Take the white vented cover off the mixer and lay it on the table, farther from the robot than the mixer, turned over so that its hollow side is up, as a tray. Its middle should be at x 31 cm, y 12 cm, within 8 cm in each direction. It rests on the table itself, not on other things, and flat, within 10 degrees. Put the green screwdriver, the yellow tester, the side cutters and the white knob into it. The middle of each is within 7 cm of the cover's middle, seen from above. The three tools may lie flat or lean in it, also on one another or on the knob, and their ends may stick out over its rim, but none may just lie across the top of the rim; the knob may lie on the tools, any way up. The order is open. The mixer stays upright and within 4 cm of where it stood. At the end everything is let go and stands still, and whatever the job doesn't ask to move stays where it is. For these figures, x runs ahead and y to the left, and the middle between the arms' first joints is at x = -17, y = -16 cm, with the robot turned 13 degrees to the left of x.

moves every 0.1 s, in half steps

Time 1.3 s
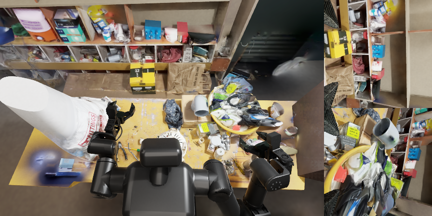C562 R609741343474557578594499533094e591755247 L440745399514529595599500485095e426772278

R484502502502494500500
R466504503502488500500
R440508506504478502500
R426508508506472501500e484502482
R403512510506464501500e482500478
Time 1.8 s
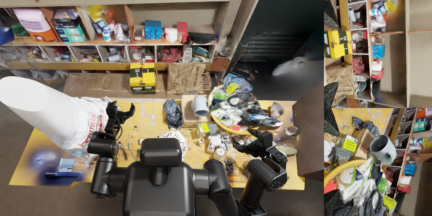C562 R595742344460554574587497549094e588756246 L440745399514529595599500485095e426772278

R390518507506458499500
R376518511506454501500
R374518511506454501500e497496488
R372516511508452501492e511488489
R376520507506452499492
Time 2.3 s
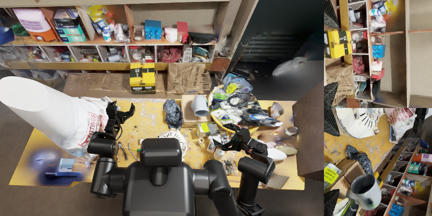C562 R565746347433550555560492579092e587756245 L440745399514529595599500485095e426772278

R376520507506452501484
R374518509508452501487
R374518511508456501460e536494540
R375520513508460499460e539494550
R391528511506470499460
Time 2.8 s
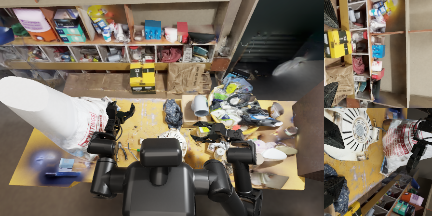C562 R534751350417547531528486595049e594755253 L440745399514529595599500485095e426772278

R407530514504482500475
R437524511502492500488
R460516506500496500495
R482508504
R496502502
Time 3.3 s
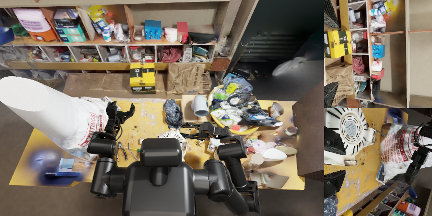C562 R522755352415546526522485596031e595756258 L440745399514529595599500485095e426772278

hold
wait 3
R488508503
R474514505
R456522507
R447526510
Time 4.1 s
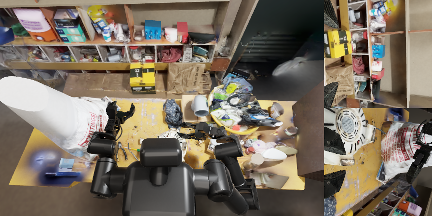C562 R517759354416546527523485596031e594757260 L440745399514529595599500485095e426772278

R457520508
R470514505
R484510502500500500468
R494508497498500500469
R498506496498500500478
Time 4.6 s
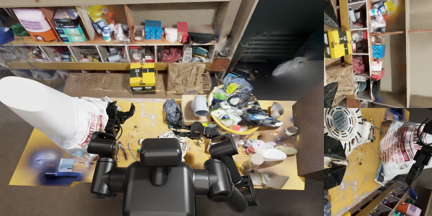C562 R511761355415546527522484596012e594758262 L440745399514529595599500485095e426772278

R500504500498502500489
R500504500498502500489
R500504500498502500489
R500494500
R500484500
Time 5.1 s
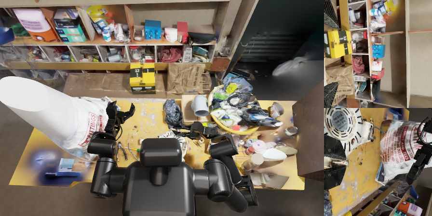C562 R511761355416547527523486596012e594758263 L440745399514529595599500485095e426772278

R500456500
R498432500
R496430504508498499490
R498448502506498499490
R498470500
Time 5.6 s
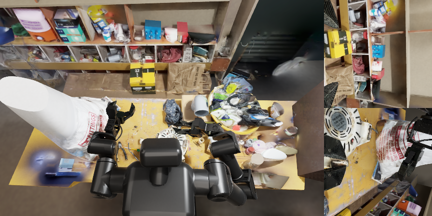C562 R512750355416547528524486596012e594758271 L440745399514529595599500485095e426772278

R498484498
R498494496
R496494496
R496494496
R498494496
R498496498
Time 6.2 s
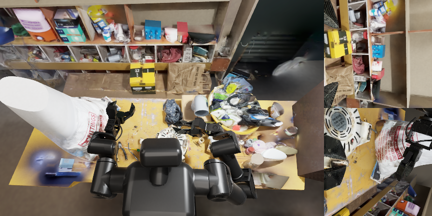C562 R511749355416547528523485596012e595758273 L440745399514529595599500485095e426772278

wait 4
R500486500502498500490
R498474502
R495444515516488496490
R493420525529478493490
R486412540547476483490 Le474496497
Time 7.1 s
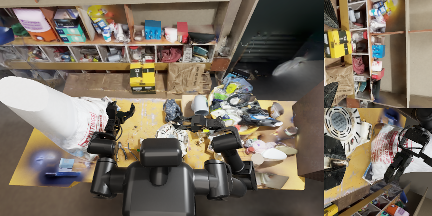C562 R509737357415546524511471595012e598755283 L440745399515528595599499485095e426772278

R478416544558476474490 Le467494495
R474436541563480469490 L488504501
R474452539567484467490 L496502500
R473474531567486467490
R475486527567486467490 Le467492495
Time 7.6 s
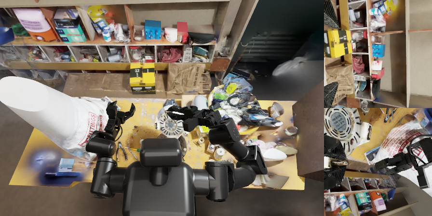C562 R503724367423550540483424562012e607742297 L440745399515528595599499485095e422771277

R476504519563486467490 Le461490496
R480514518563484467490 L490502501
R483528512563482469490
R487538513563484469490
R493556507559482470490 L516498496502504498500e459488488
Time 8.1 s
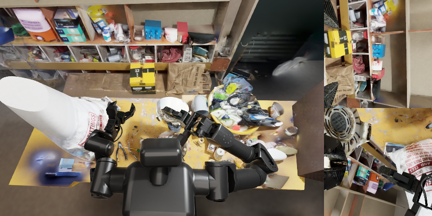C562 R497727371428540557454412504012e614734294 L441745399515528595599499485095e418770276

R494562505557480472490 L526498495502508498500e450484483
R504570504555480470490e518484460 L553508485500518498500
R508574501553478468490e516486462 L584504475504526496500
R516574500551476469490 L613502460501538494485
R520576500549474469490 L624502451497546494485
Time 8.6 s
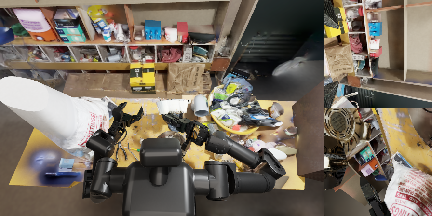C562 R498742371424528559438440450012e619728286 L460745393538525589592496462091e410767273

R526578497549472469490 L621494445497550494474e457482514
R530578497549472467490 L619488442495552494480e457480529
R538580496547472467490 L606488437493554495471
R540576496547472467490 L600482433493556493479
R540570498541474470490 L590482436491556491480
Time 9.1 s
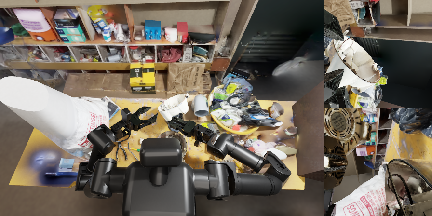C562 R505761370417527550446489416012e622723281 L489742376577525558562488423054e401763281

R536560496536478474490 L586482439489558489488
R528540499524486481490 L573490464489548491493
R518528498515490488490 L565496485491536491500
R508510499508494495490 L550502501495518494500
L537506506498506498500
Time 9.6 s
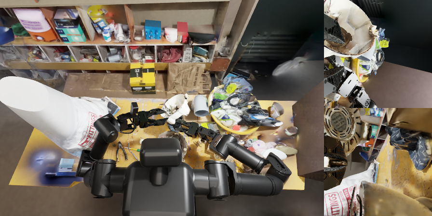C562 R511769370416530545455509411012e622723280 L505741369593523529533479408045e401760295

L521502504
L506498503
hold
hold
hold
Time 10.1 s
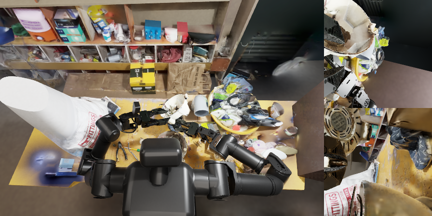C562 R510769370416530545455509411012e622723280 L507741370593522528533479408045e402760297

hold
hold
hold
L515502505500498500500
L527504509498496502500
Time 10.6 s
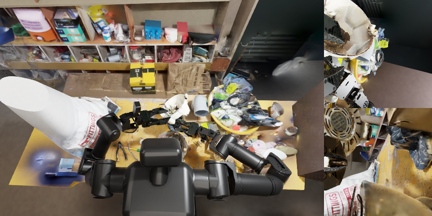C562 R510768370416529545455509411012e622723280 L509742371593523530535478409045e403760297

L547508509
L558508512500498500500
L547510509
L535506504
L517504504500500500460
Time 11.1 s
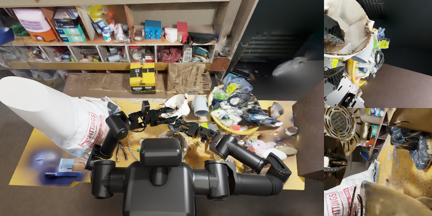C562 R510768370416529545455509411012e622723280 L519744374592524531536478409041e410762302

L506500499500500500460
L500500500500500500463
L502500500500500500482
L502500498500502500492
L502500498500502500492
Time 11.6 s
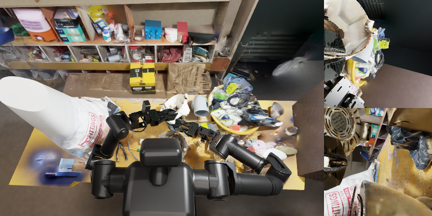C562 R510768369416529545456509411012e622723280 L519744374592524531536478409009e411762302

L502500498500500500492
hold
hold
hold
hold
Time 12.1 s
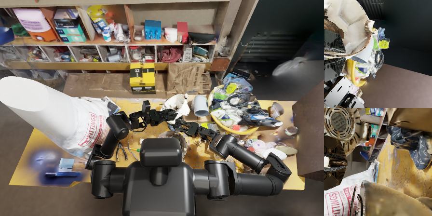C562 R510768369416529545455509411012e622723280 L519744374592524531536478409009e411763302

R500500502500500500520
R500500502500500500520
R500500500500500500517
R500500500500500500508
hold
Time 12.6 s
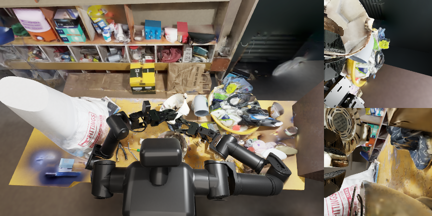C562 R510768370416529545455509411029e622722280 L519744374592524531536478409007e411763302

hold
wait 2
R512496495
R521492490
R548488477498500496500
R567488465493500493500
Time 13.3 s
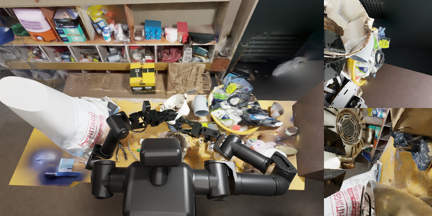C562 R516764368416528546455509411030e624710280 L519744373592524531536478409007e410762302

R590504455480500478500 L490504505502498500494
R599516450468500465500 L481510508506498501494
R605520449461500456500 L457528514515494507494
R608518451457502452500 L442540518521492512494
R610512453459506450500e411320513 L426560520526490519494
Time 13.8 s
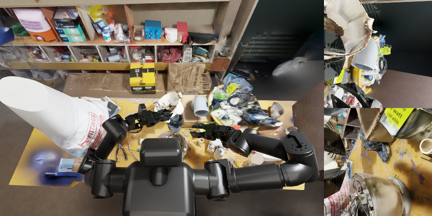C562 R540766357431564534452495412030e618663286 L510749377589524538541492409007e401760295

R610508453461508450500e401346510 L418566521531490527494
R613510444461510452500 L418576521528488533494
R613504442463514454500 L422578520524486538494
R612502440467518455500 L428582520514482541494
R612500436469520457500 L436582519505478544494
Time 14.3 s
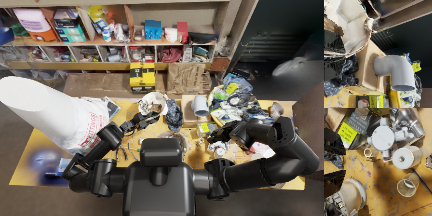C562 R568768343465593514437489423030e595636287 L490770383572543555549524416007e388752287

R611502430472522459500 L447578515499476544494
R611502428474522458500 L455570517496476543494
R611508424474524460500 L473562513495482531494
R611512422474524460500 L485556512496486522494
R606526421472524461500 L491546511499492512494
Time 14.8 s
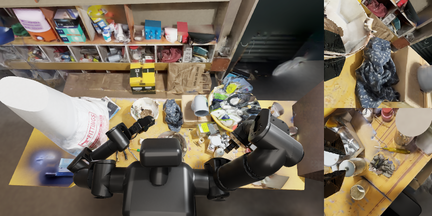C562 R596770326501600497420499440030e582629292 L481788385547564561554534423007e392754294

R602536421472522463500e501522570 L499530508
R579554430475516472500e529540571 L495514507
R553566444482512482500 L490506505
R528558459487506491500 L493498507
R511542471492502497500 L493498509
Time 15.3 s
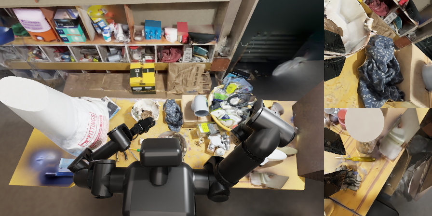C562 R611781314519596482415507448030e585637307 L481792385546564561554535423007e392754293

R503522488 L493496509
R499508490 L493496509
R501502494 L497498506
R502502496 L496498504
R502500496
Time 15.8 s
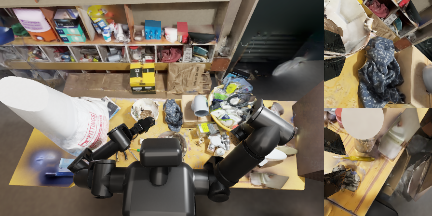C562 R611783313519596482415507448030e587638309 L481791385546564562554536424007e392754293

R501500494
R499500494
R500500496
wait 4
L500510502
L500522502
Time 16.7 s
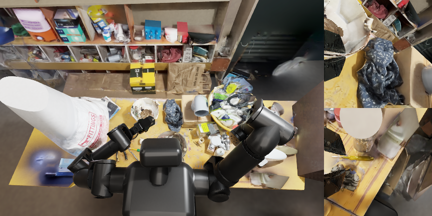C562 R611783313519596481415507448030e587638309 L481792386546563563555536424007e392754293

L498536498500500502494
L499540494
L499534494
L499526494
L500514498498500500525
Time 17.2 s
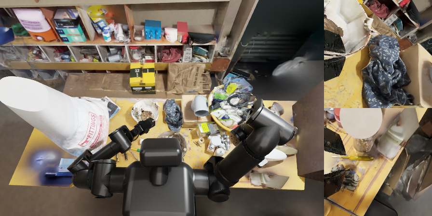C562 R612783313519596481415507448030e587638309 L481798386545563563554537425008e391754291

L500508496498500500525
L500508496498500500522
L500508496498500500510
L500508496
L499510494
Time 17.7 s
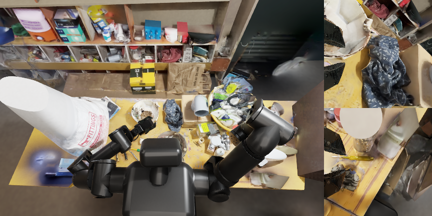C562 R612783313519596481415507448030e587638309 L480798387545563564554537425031e391754291

L500508496
L502506496
L502502498
hold
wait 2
R495500492 L495490492
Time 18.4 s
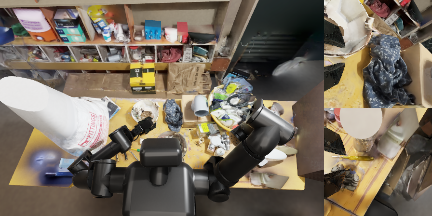C562 R611783312519596481415507448030e587638308 L480798386545563563554536424031e391754290

R489500487 L490482485
R481504470506506503500 L477460470502498498500
R478508458513510507500 L468446459502496496500
R484516445521518510500 L467448453503484486500
R495522448527522511500 L469458451505474475500
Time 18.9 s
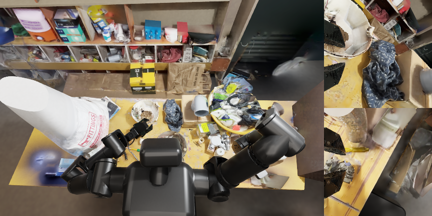C562 R609786303514598490411508455030e592637298 L475787378545558568562534429031e389753280

R503528453529526511495 L472482447499460466512
R512530461529526511495 L470500447492448463512
R521534468531526511494 L475516452485440467523
R529536473531526509500 L476530458477436474518
R536546482529526509500 L479540456472440485523
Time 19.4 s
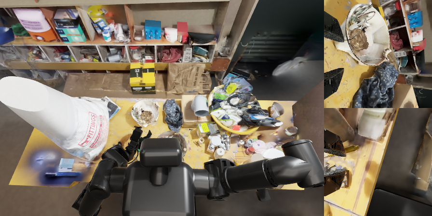C562 R614794295506599514403509477025e605643278 L467790367521557579594509468054e408762251

R541552492529524507500 L479548452469444491516
R536552502523516506500 L485550451470458497510
R529550507515510505500 L487550453472470501505
R518538514508504503500 L491538467484484502500e519500492
R509526513 L494528479494494501500e469492489
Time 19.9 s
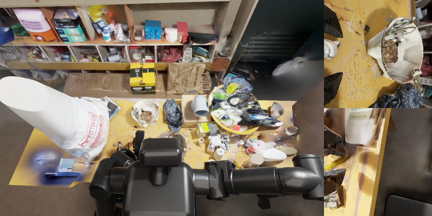C562 R622804295505596527401508488024e615655271 L464801357501572569600503494068e432766245

R503512510 L485520489
R499504506 L493510495
R498502504 L496502500
R498502504
R498502504
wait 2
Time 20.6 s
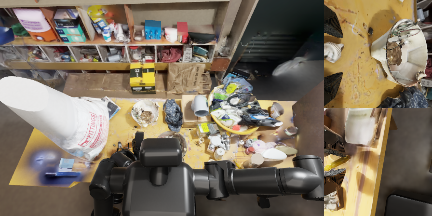C562 R622805296505596528401508488024e616657271 L463803356500573568600505495068e428765244

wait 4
L496512496
L489522493
L491538491
L493546495e445486498
L498540496e450490507
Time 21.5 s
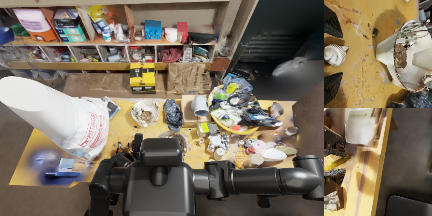C562 R622805297505596528401508488024e616657271 L461809355500573569600504495068e421763242

L496530498
L502512502500502500460
L504504500500502500460
L504500500502500500460
L504500500500500500460
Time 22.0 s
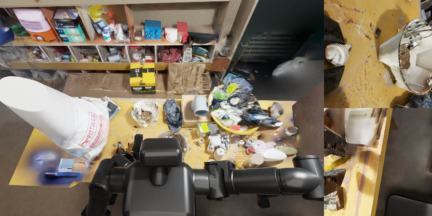C562 R622805297505596528401508488024e616657271 L461812356500573569600505495043e418763243

L504502498500500500460
L504500500500500498460
L502500498500500500460
L500492502
L503482506
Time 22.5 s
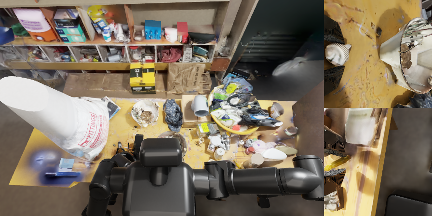C562 R622805297505596528401508488024e616657271 L461812355500573568600505495043e419763244

L503462514
L502448522e511518533
L500452522e501516534
L498464520
L499482512
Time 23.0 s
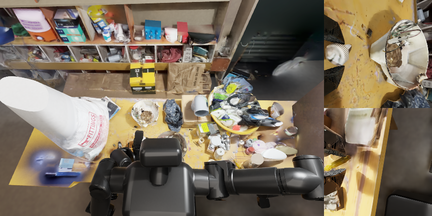C562 R622805297505596528401508488024e616657271 L462803358500573568600505495043e421766249

L499490508e495502509
L498496504e490500505
L496498504
hold
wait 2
L501486506
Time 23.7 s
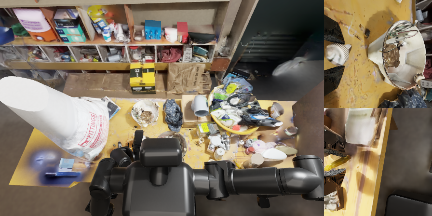C562 R622805297505596528401508488024e616657271 L462803358500573568600505495043e420766251

L501476510502502498490
L508446539513506493490e468504538
L511428563521512490490e441498550
L508428598525520489490
L514436617527524487490
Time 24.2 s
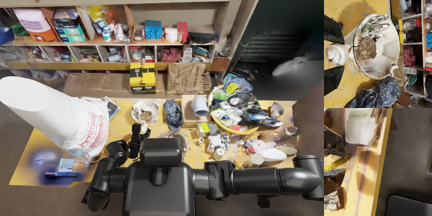C562 R622805297505596528401508488024e616657271 L466789373515562577599497483043e412767263

L512462632521524492490
L516484635516526496490
L516514633504526504490
L517538625495524509490
L512556599489518509490
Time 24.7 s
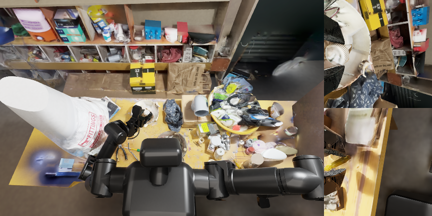C562 R622805297505596528401508488024e616657271 L470792404532559574592498462043e405763289

L510564575489512509490
L506564540493506507490e514496539
L506556516
L508544497
L503534494
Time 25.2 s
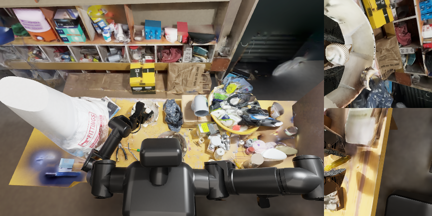C562 R622805297505596528401508488024e616657271 L471805412533563571591500459043e406762298

L504516496498502500522
L502508496498502500522
L500502498500500500520
L500502500500500500510
hold
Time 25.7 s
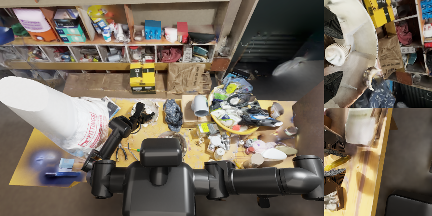C562 R622805297505596528401508488024e617657271 L471806411533563570591499458063e406762297

hold
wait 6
R502502504504498500500 L497488494
R505506508506496499500 L495474488
R507518513506496499500 L483446474502496498500
R508526519508494499500 L474428458504494496500
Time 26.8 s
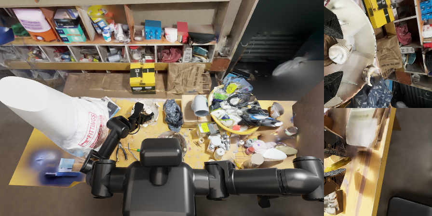C562 R624808299505595532401509486024e618660270 L470799407533563570591498459063e405762293

R504528518506496499500 L455424434509484491500
R501528510 L437432416511476489500
R497520506 L427452399509472485500
R496514504 L421458398510468481500
R500506500 L416476392500472482500e507476332
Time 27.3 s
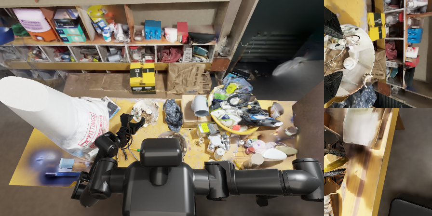C562 R624813301504594533402510485024e621665270 L454783387524552582597489479063e401761264

L412488388490476483500e516464346
R498500498500498502500 L409488395484478484505
R494500497500496504500 L407490395478480484505
R491502493499490506500 L405496395473482491505
R491502489499484508500 L401502398471484495500
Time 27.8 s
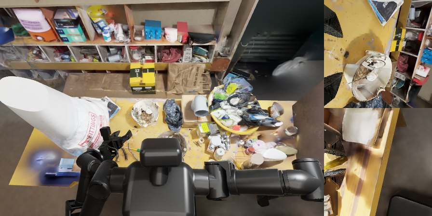C562 R623813300500594533402507480024e621666270 L434781360520563575596472498068e404751236

R491502489499478508500 L413520396470484503500
R492502485497474508500 L420540392469480513500
R493502487499472506500 L453564396470482521500
R493502489500472504500 L474582402471484529500
R490502485498472504500 L501582434478492522500
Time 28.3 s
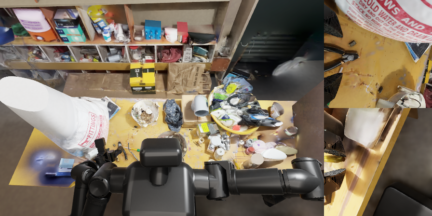C562 R620813298487594531410501457024e622667271 L419795336497581559598490518069e408742223

R490502483498472502500 L516574462485496514500e507494491
R491502487500476500506 L517554488490498505500e484494504
R487502487500478502506e502504516 L516542498
R489500489500486502505e501504514 L505520506
R493502487498492500500 L504506502
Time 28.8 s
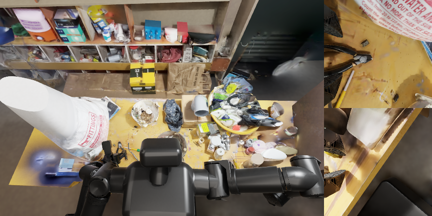C562 R618813296481594529419501442029e622668273 L421805334493584554598496520069e408742223

R495500490 Le484486498
R496500496 Le484486498
L500502496
hold
R500500496
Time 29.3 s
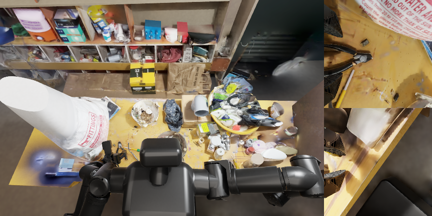C562 R617813295480594528419501441029e622668273 L422805334493584554598495520069e407741223

R500500496
hold
hold
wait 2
R502494498502502500500
R502488496
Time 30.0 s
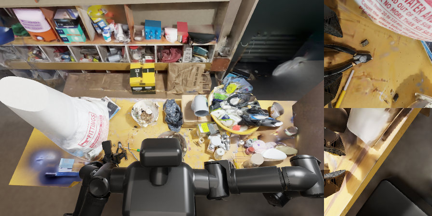C562 R617813295480594529419501441029e622668273 L421805334493584554598495520069e406741223

R504486498508512503500
R504484502517520506500
R508488501521528510500
R506492503523532512500
R505494506525534511500
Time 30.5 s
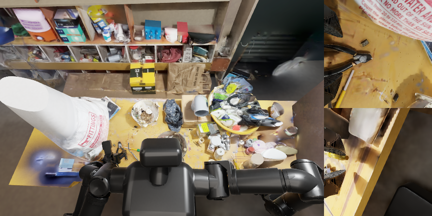C562 R618808296482585549408503460029e623672270 L421805334493584554598495520069e406741223

R503496506526536513500
R503498508523532512496
R501500510519526510500
R499502512513516507500
R499502512506510503500
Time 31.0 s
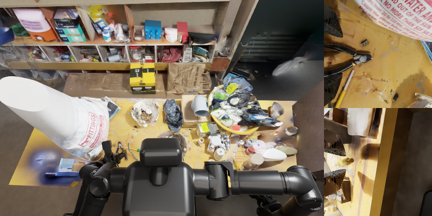C562 R619807299488575565402500482027e626683267 L421805334493584554598495520069e406741223

R503500512504506502500
R501500506
hold
hold
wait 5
R501506508
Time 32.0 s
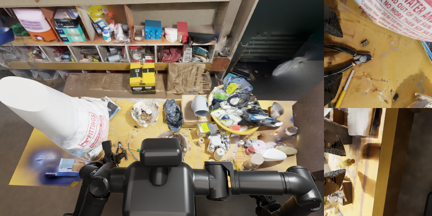C562 R619807300489574567401500484026e626684267 L421805334493584554598495520069e406741223

R499514514
R496520522
R495524525
R494520521
R495514515
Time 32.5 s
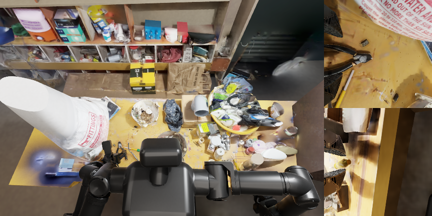C562 R619812304489574567401500484026e626687267 L421805334493584554598495520069e406741223

R499508506498498500473
R498502502498498500473
R500498500500500500482
R500500500500500500484
R500500500500500500484
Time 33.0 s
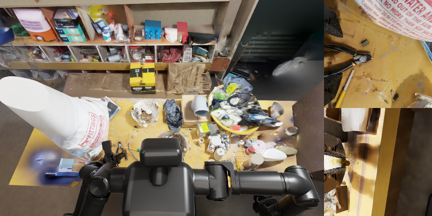C562 R619813305488574566401500483017e626686267 L421805334493584554598495520069e406741223

R500500500500500500484
R498492498
R498482496
R499464492
R499450486
R499454486
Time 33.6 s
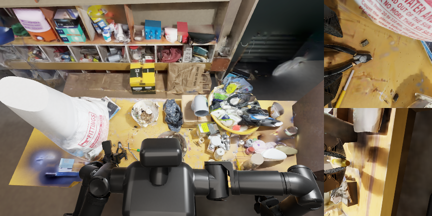C562 R618805304488574567401500483017e625681267 L421805334493584554598495520069e406741223

R499464488
R497482494
R500492496
hold
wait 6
R498488496
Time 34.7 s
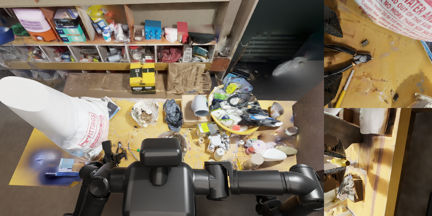C562 R617802303488574566401500483017e624676267 L421805334493584554598495520069e406741223

R495474494
R483444496504502502490
R472420499508504503490
R453418515511506505490
R437422533515504505490
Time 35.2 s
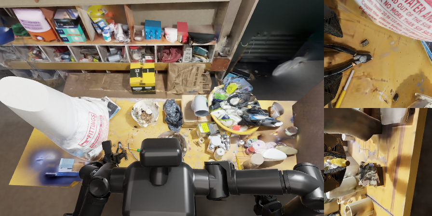C562 R609786304487569571401497485017e621667266 L421805334493584554598495520069e406741223

R416438559517502506490e489474507
R407452576519502506490e497490510
R394470581517496508490
R394478585515496509490
R393482593515494507490
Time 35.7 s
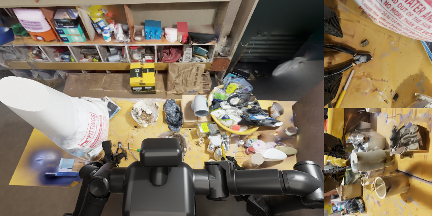C562 R585777322483559579402495483017e621666267 L421805334493584554598495520069e406741223

R389484594513494507490
R387484594511492507490
R385484592511492507490e523558526
R387484592509490505490e523568532
R382490585505488506490
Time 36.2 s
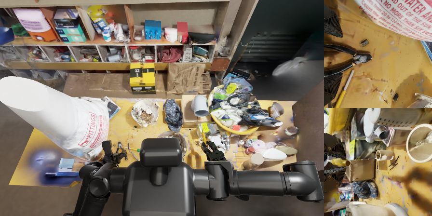C562 R558776344476554581403493476017e625679272 L421805334493584554598495520069e406741223

R384486584502488504490
R382480587500488504490
R380474587500486502490
R380472587500484502490
R378472585498484502490
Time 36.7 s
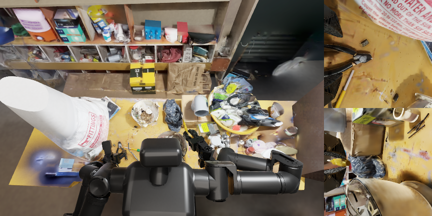C562 R531777361469560574406493466017e625705283 L421805334493584554598495520069e406741223

R380476587496484498490
R376476585494484499490
R374476585492484499490e402624627
R373484579487482495490e381598633
R371490576485482493490
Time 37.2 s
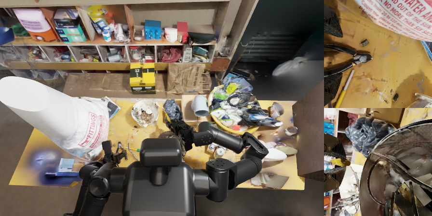C562 R504778379463571560411493454017e605733311 L421805334493584554598495520069e406741223

R373502571483480490490
R376514563481480488490
R385534554480482482490
R390548546478482480490
R411560531480484482490
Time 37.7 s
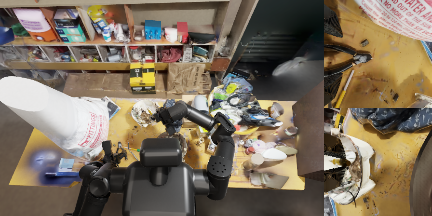C562 R477789391466586538419494442017e573732337 L421805334493584554598495520069e406741223

R432562523486488483490
R463560510493492491490
R478550504
R494536501
R497526494
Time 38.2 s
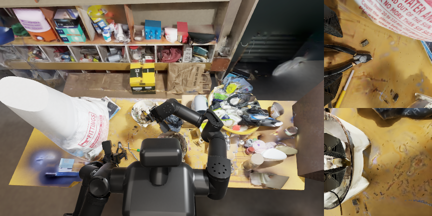C562 R470801393469589533421496438017e560731341 L421805334493584554598495520069e406741223

R498512498498500498517
R498504498498500498517e496494504
R498498498500500500515
R498496502502500500507
hold
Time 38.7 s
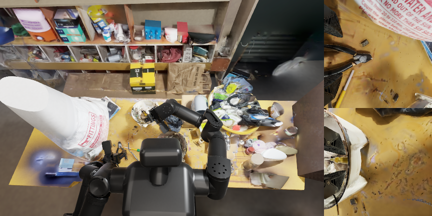C562 R470802393470590532421496439032e560731341 L421805334493584554598495520069e406741223

hold
hold
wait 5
R502486498
R504472496
R511440489494500501500
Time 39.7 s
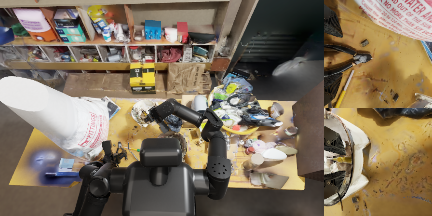C562 R471798391471590531421496438032e560729342 L421805334493584554598495520069e406741223

R518418484488502499500
R526406479474508497500
R531408471459510494500
R527416471453516491500
R525428469453522489500
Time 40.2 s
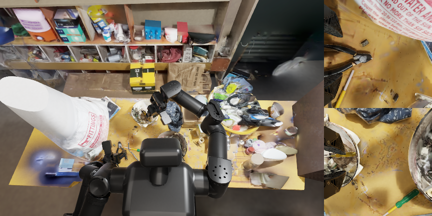C562 R477777381476597501416480450032e558716347 L421805334493584554598495520069e406741223

R523444466452530485500e480434516
R525454465450536481500e485444512
R522464464452540479500
R516470458452546481500
R511478451454552485505
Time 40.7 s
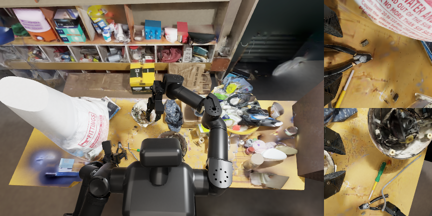C562 R480766369483591463402479494033e558707349 L421805334493584554598495520069e406741223

R509484453458558486505e564480495
R505490451465560490505e577478490
R507496455471562489500
R501502454475564491500
R499506454479564490500
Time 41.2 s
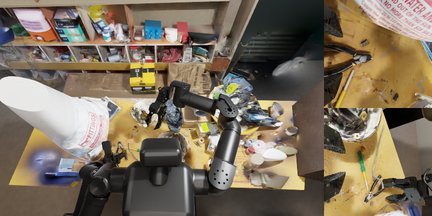C562 R478765357464580452416495553037e575704345 L421805334493584554598495520069e406741223

R495514452483564492500
R491520455485564491500e556520474
R489530455487564487500e534532480
R481538450489562487500
R477550452494556484500
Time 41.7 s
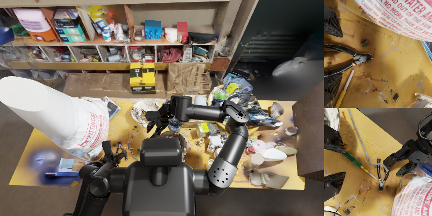C562 R475773348449581471461509592037e584709341 L421805334493584554598495520069e406741223

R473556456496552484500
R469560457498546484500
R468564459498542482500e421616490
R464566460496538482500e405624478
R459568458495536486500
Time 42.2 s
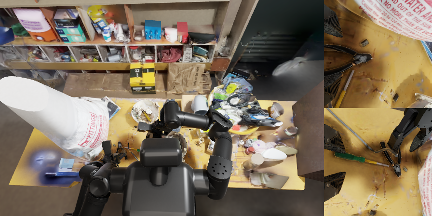C562 R469788341455589493503510599037e569729340 L421805334493584554598495520069e406741223

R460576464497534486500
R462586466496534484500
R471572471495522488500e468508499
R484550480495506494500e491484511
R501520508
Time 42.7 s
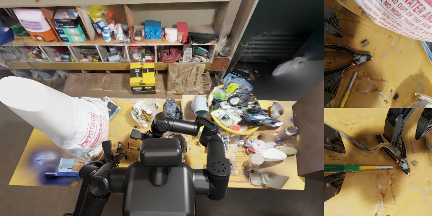C562 R461803336462592499522511597037e558738337 L421805334493584554598495520069e406741223

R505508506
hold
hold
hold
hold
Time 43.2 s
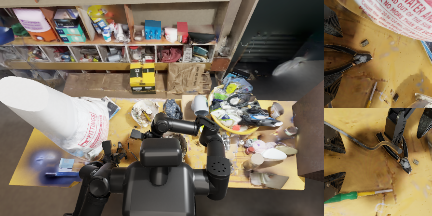C562 R462804336462593499522510597037e558737337 L421805334493584554598495520069e406741223

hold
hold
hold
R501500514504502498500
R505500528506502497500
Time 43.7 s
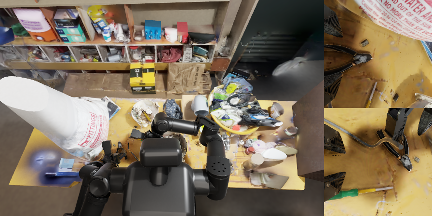C562 R462804338463593501523509597037e558736338 L421805334493584554598495520069e406741223

R511502551512498495500
R519504570517496492500e507448529
R518502558514496495500e509442531
R521502548512494495500
R513500525506496495500
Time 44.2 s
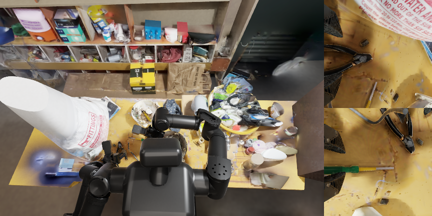C562 R466805350466594508520499598037e559728342 L421805334493584554598495520069e406741223

R505498506
hold
hold
hold
R497510506
R494518517500498502500
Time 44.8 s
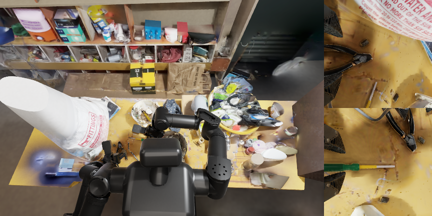C562 R466806352467594509519498598037e559728342 L421805334493584554598495520069e406741223

R490530517
R488536515e488492505
R489534507e486492505
R493522507
R496510502502500500462
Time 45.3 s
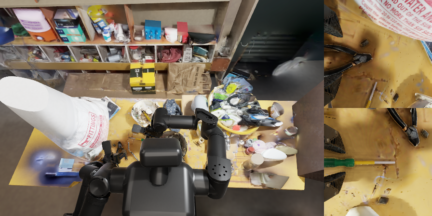C562 R464813355467594509519498598033e557727343 L421805334493584554598495520069e406741223

R496502498500498500462
R498502496500498500471
R500502500500500500486
R500502500500500500486
R500502500500500500486
R498492502
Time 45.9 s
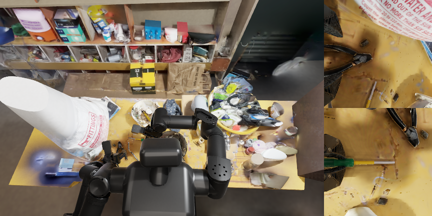C562 R463813355467594508519498598014e557727343 L421805334493584554598495520069e406741223

R498484502
R495464507
R491448511
R489452511
R493464509
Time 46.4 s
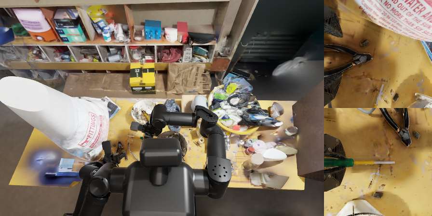C562 R463805356467594508519498598014e556723344 L421805334493584554598495520069e406741223

R496482504
R496490502e501484506
R496494500e500486504
R498496502
R498496500
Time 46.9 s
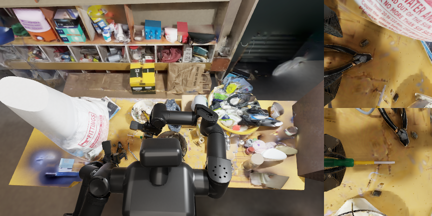C562 R462804356467594509519498598014e556721345 L421805334493584554598495520069e406741223

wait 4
R498486504
R497474506
R495448531505502506490
R493430549509502509490
R498422583514506515490
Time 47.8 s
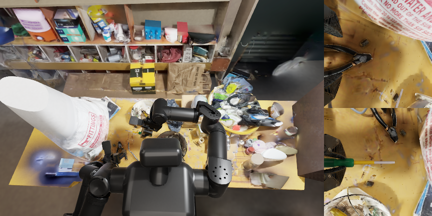C562 R461793363462592512519495598014e558717347 L421805334493584554598495520069e406741223

R501424606518508520490e545462505
R509448624522512522490
R511468628524512522490
R515508611520512520490
R518538599518512518490e538552476
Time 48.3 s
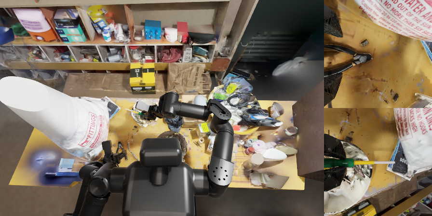C562 R460783393447578534530480593014e568714346 L421805334493584554598495520069e406741223

R521570568511510513490e523564473
R514582543505508512490
R512578517500504504490
R510570503
R502544498
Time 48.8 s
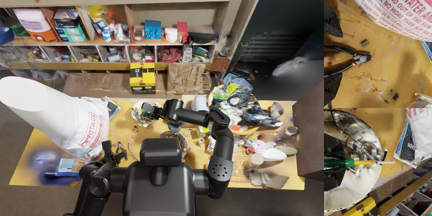C562 R463798402444573540535477591014e570725341 L421805334493584554598495520069e406741223

R500532496e497524490
R500516498500500502517e501518492
R501510494498500502517
R502504498500500500515
R504506500500500498507
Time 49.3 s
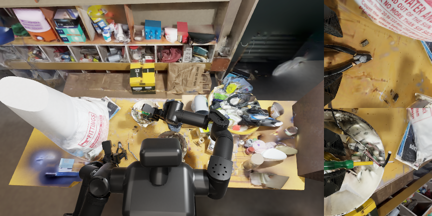C562 R462800402443572540535478591029e570728340 L421805334493584554598495520069e406741223

R504506500
R502504500
hold
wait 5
R504490498 L505510506502498500500
R507480493 L507522509502494502500
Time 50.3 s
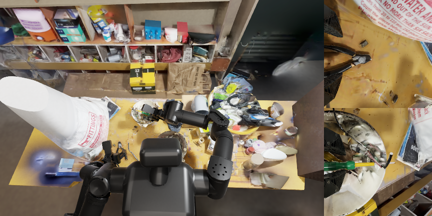C562 R463800401444573539535478591030e571727340 L421807335491583554598496521069e407742224

R519454490 L512534515
R531436487 L510536521e492520523
R553434485 L504528520e484512522
R570442479 L499520512
R598460472e592494456 L501510506500500500460
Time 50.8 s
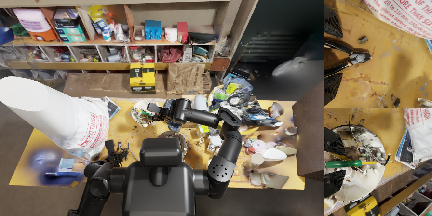C562 R474787395444573539534477591030e583721337 L422813338491583554597496523066e406745227

R611468468e603496441 L502504504500500500460
R607490467 L500500502500500500460
R593500470 L498502500500500500460
R564502479 L498502500500498500460
R543504486 L498502500500498500460
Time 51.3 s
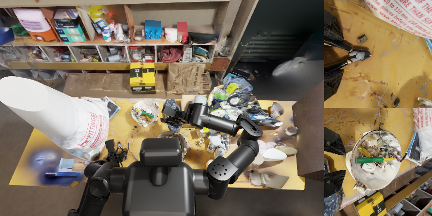C562 R495784389444573540535477591030e602719326 L422813338491583554597496523056e406745227

R519502492 L498492500e488496505
R508502497 L496482502e485496508
L493462507
L491446513
L489452515
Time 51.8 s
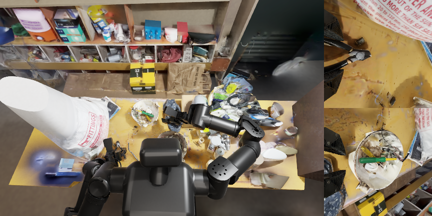C562 R496784388444573540535477591030e603719325 L421807338491584553597496524056e404745229

L491464513
L497480506
L501488506
L502494504
L502494504
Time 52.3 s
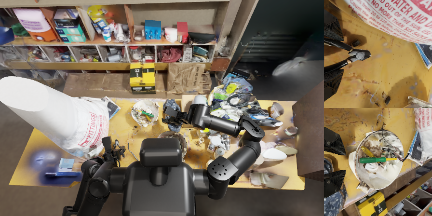C562 R496784388444573540535477591030e603719325 L420804339490584554597496524056e403745230

L502496504
L502496504
L502496504
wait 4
L498488502
L497476506
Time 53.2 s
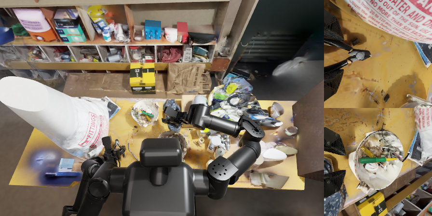C562 R496784388444573540535477591030e603719325 L421802340491584554597495524056e402746231

L493448533506502503490
L496426557515504505490
L515418589523508510490
L533424607529508511490
L562436616529514509490
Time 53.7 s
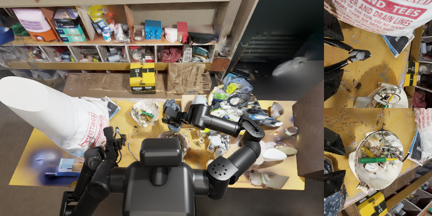C562 R496784388444573540535477591030e603719325 L425786358489573567598499518056e396752247

L570446613525514509490
L580458612521516510490
L588466612517518508490e532548637
L596480609511520509490e549542640
L598488611509518509490
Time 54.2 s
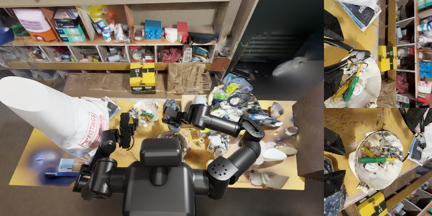C562 R496784388444573540535477591030e603719325 L445778385493562578600506504056e402763278

L597512605501518512490
L595532599497516512490
L574550579495510511490
L560564558493508509490e550504551
L533566531495504507490e528504517
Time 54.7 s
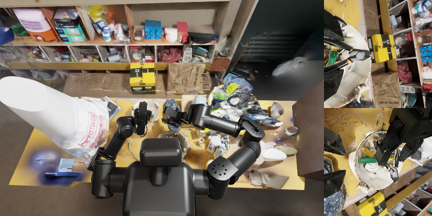C562 R496784388444573540535477591030e603719325 L463789404495564577599516494056e414765299

L517560510
L504544500
L500534496
L498516500500500500517
L498508498500500500517
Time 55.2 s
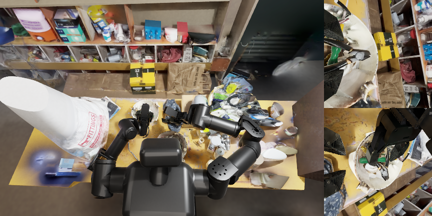C562 R496784388444573540535477591030e603719325 L464797405495564577599516494061e414765299

L500504498500500500515
L500506498498500500508
L500504498
L500504500
hold
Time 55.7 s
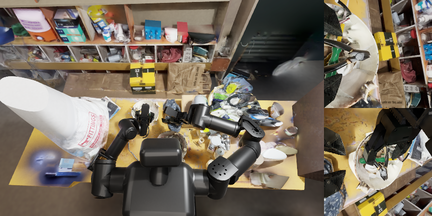C562 R496784388444573540535477591030e603719325 L464797405495565576599516493072e414765298

hold
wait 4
L499490494
L501480490
L504458478
L505442467
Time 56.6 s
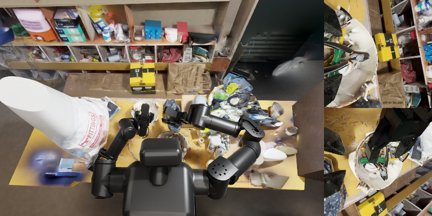C562 R496784388444573540535477591030e603719325 L464792401494565576598517494072e414766297

L501442454504502496500
L496452442505504493500
L491474435506502495500
L491484435506502495500
L494496446
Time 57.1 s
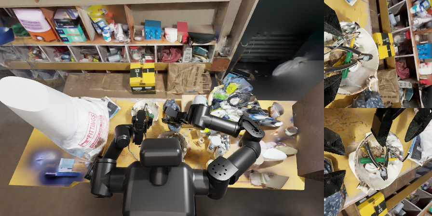C562 R496784388444573540535477591030e603719325 L463783388498562579599513492072e411767288

L496498462e498506458
L498500482e507506475
L501500494
hold
hold
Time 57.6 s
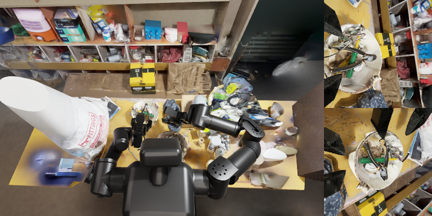C562 R496784388444573540535477591030e603719325 L462783385498562579599513492072e411768284

hold
hold
hold
hold
hold
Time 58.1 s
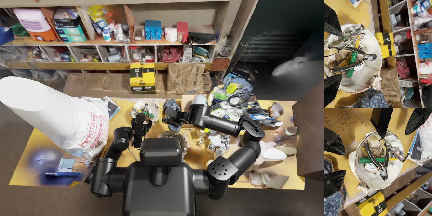C562 R496784388444573540535477591030e603719325 L463783385498562579599513492072e411768284

hold
hold
hold
hold
hold
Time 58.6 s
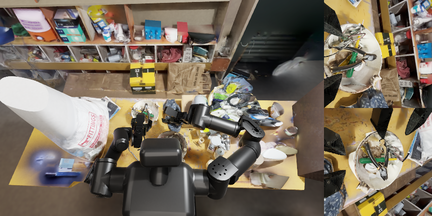C562 R496784388444573540535477591030e603719325 L463783385498562579599512492072e411768284

done
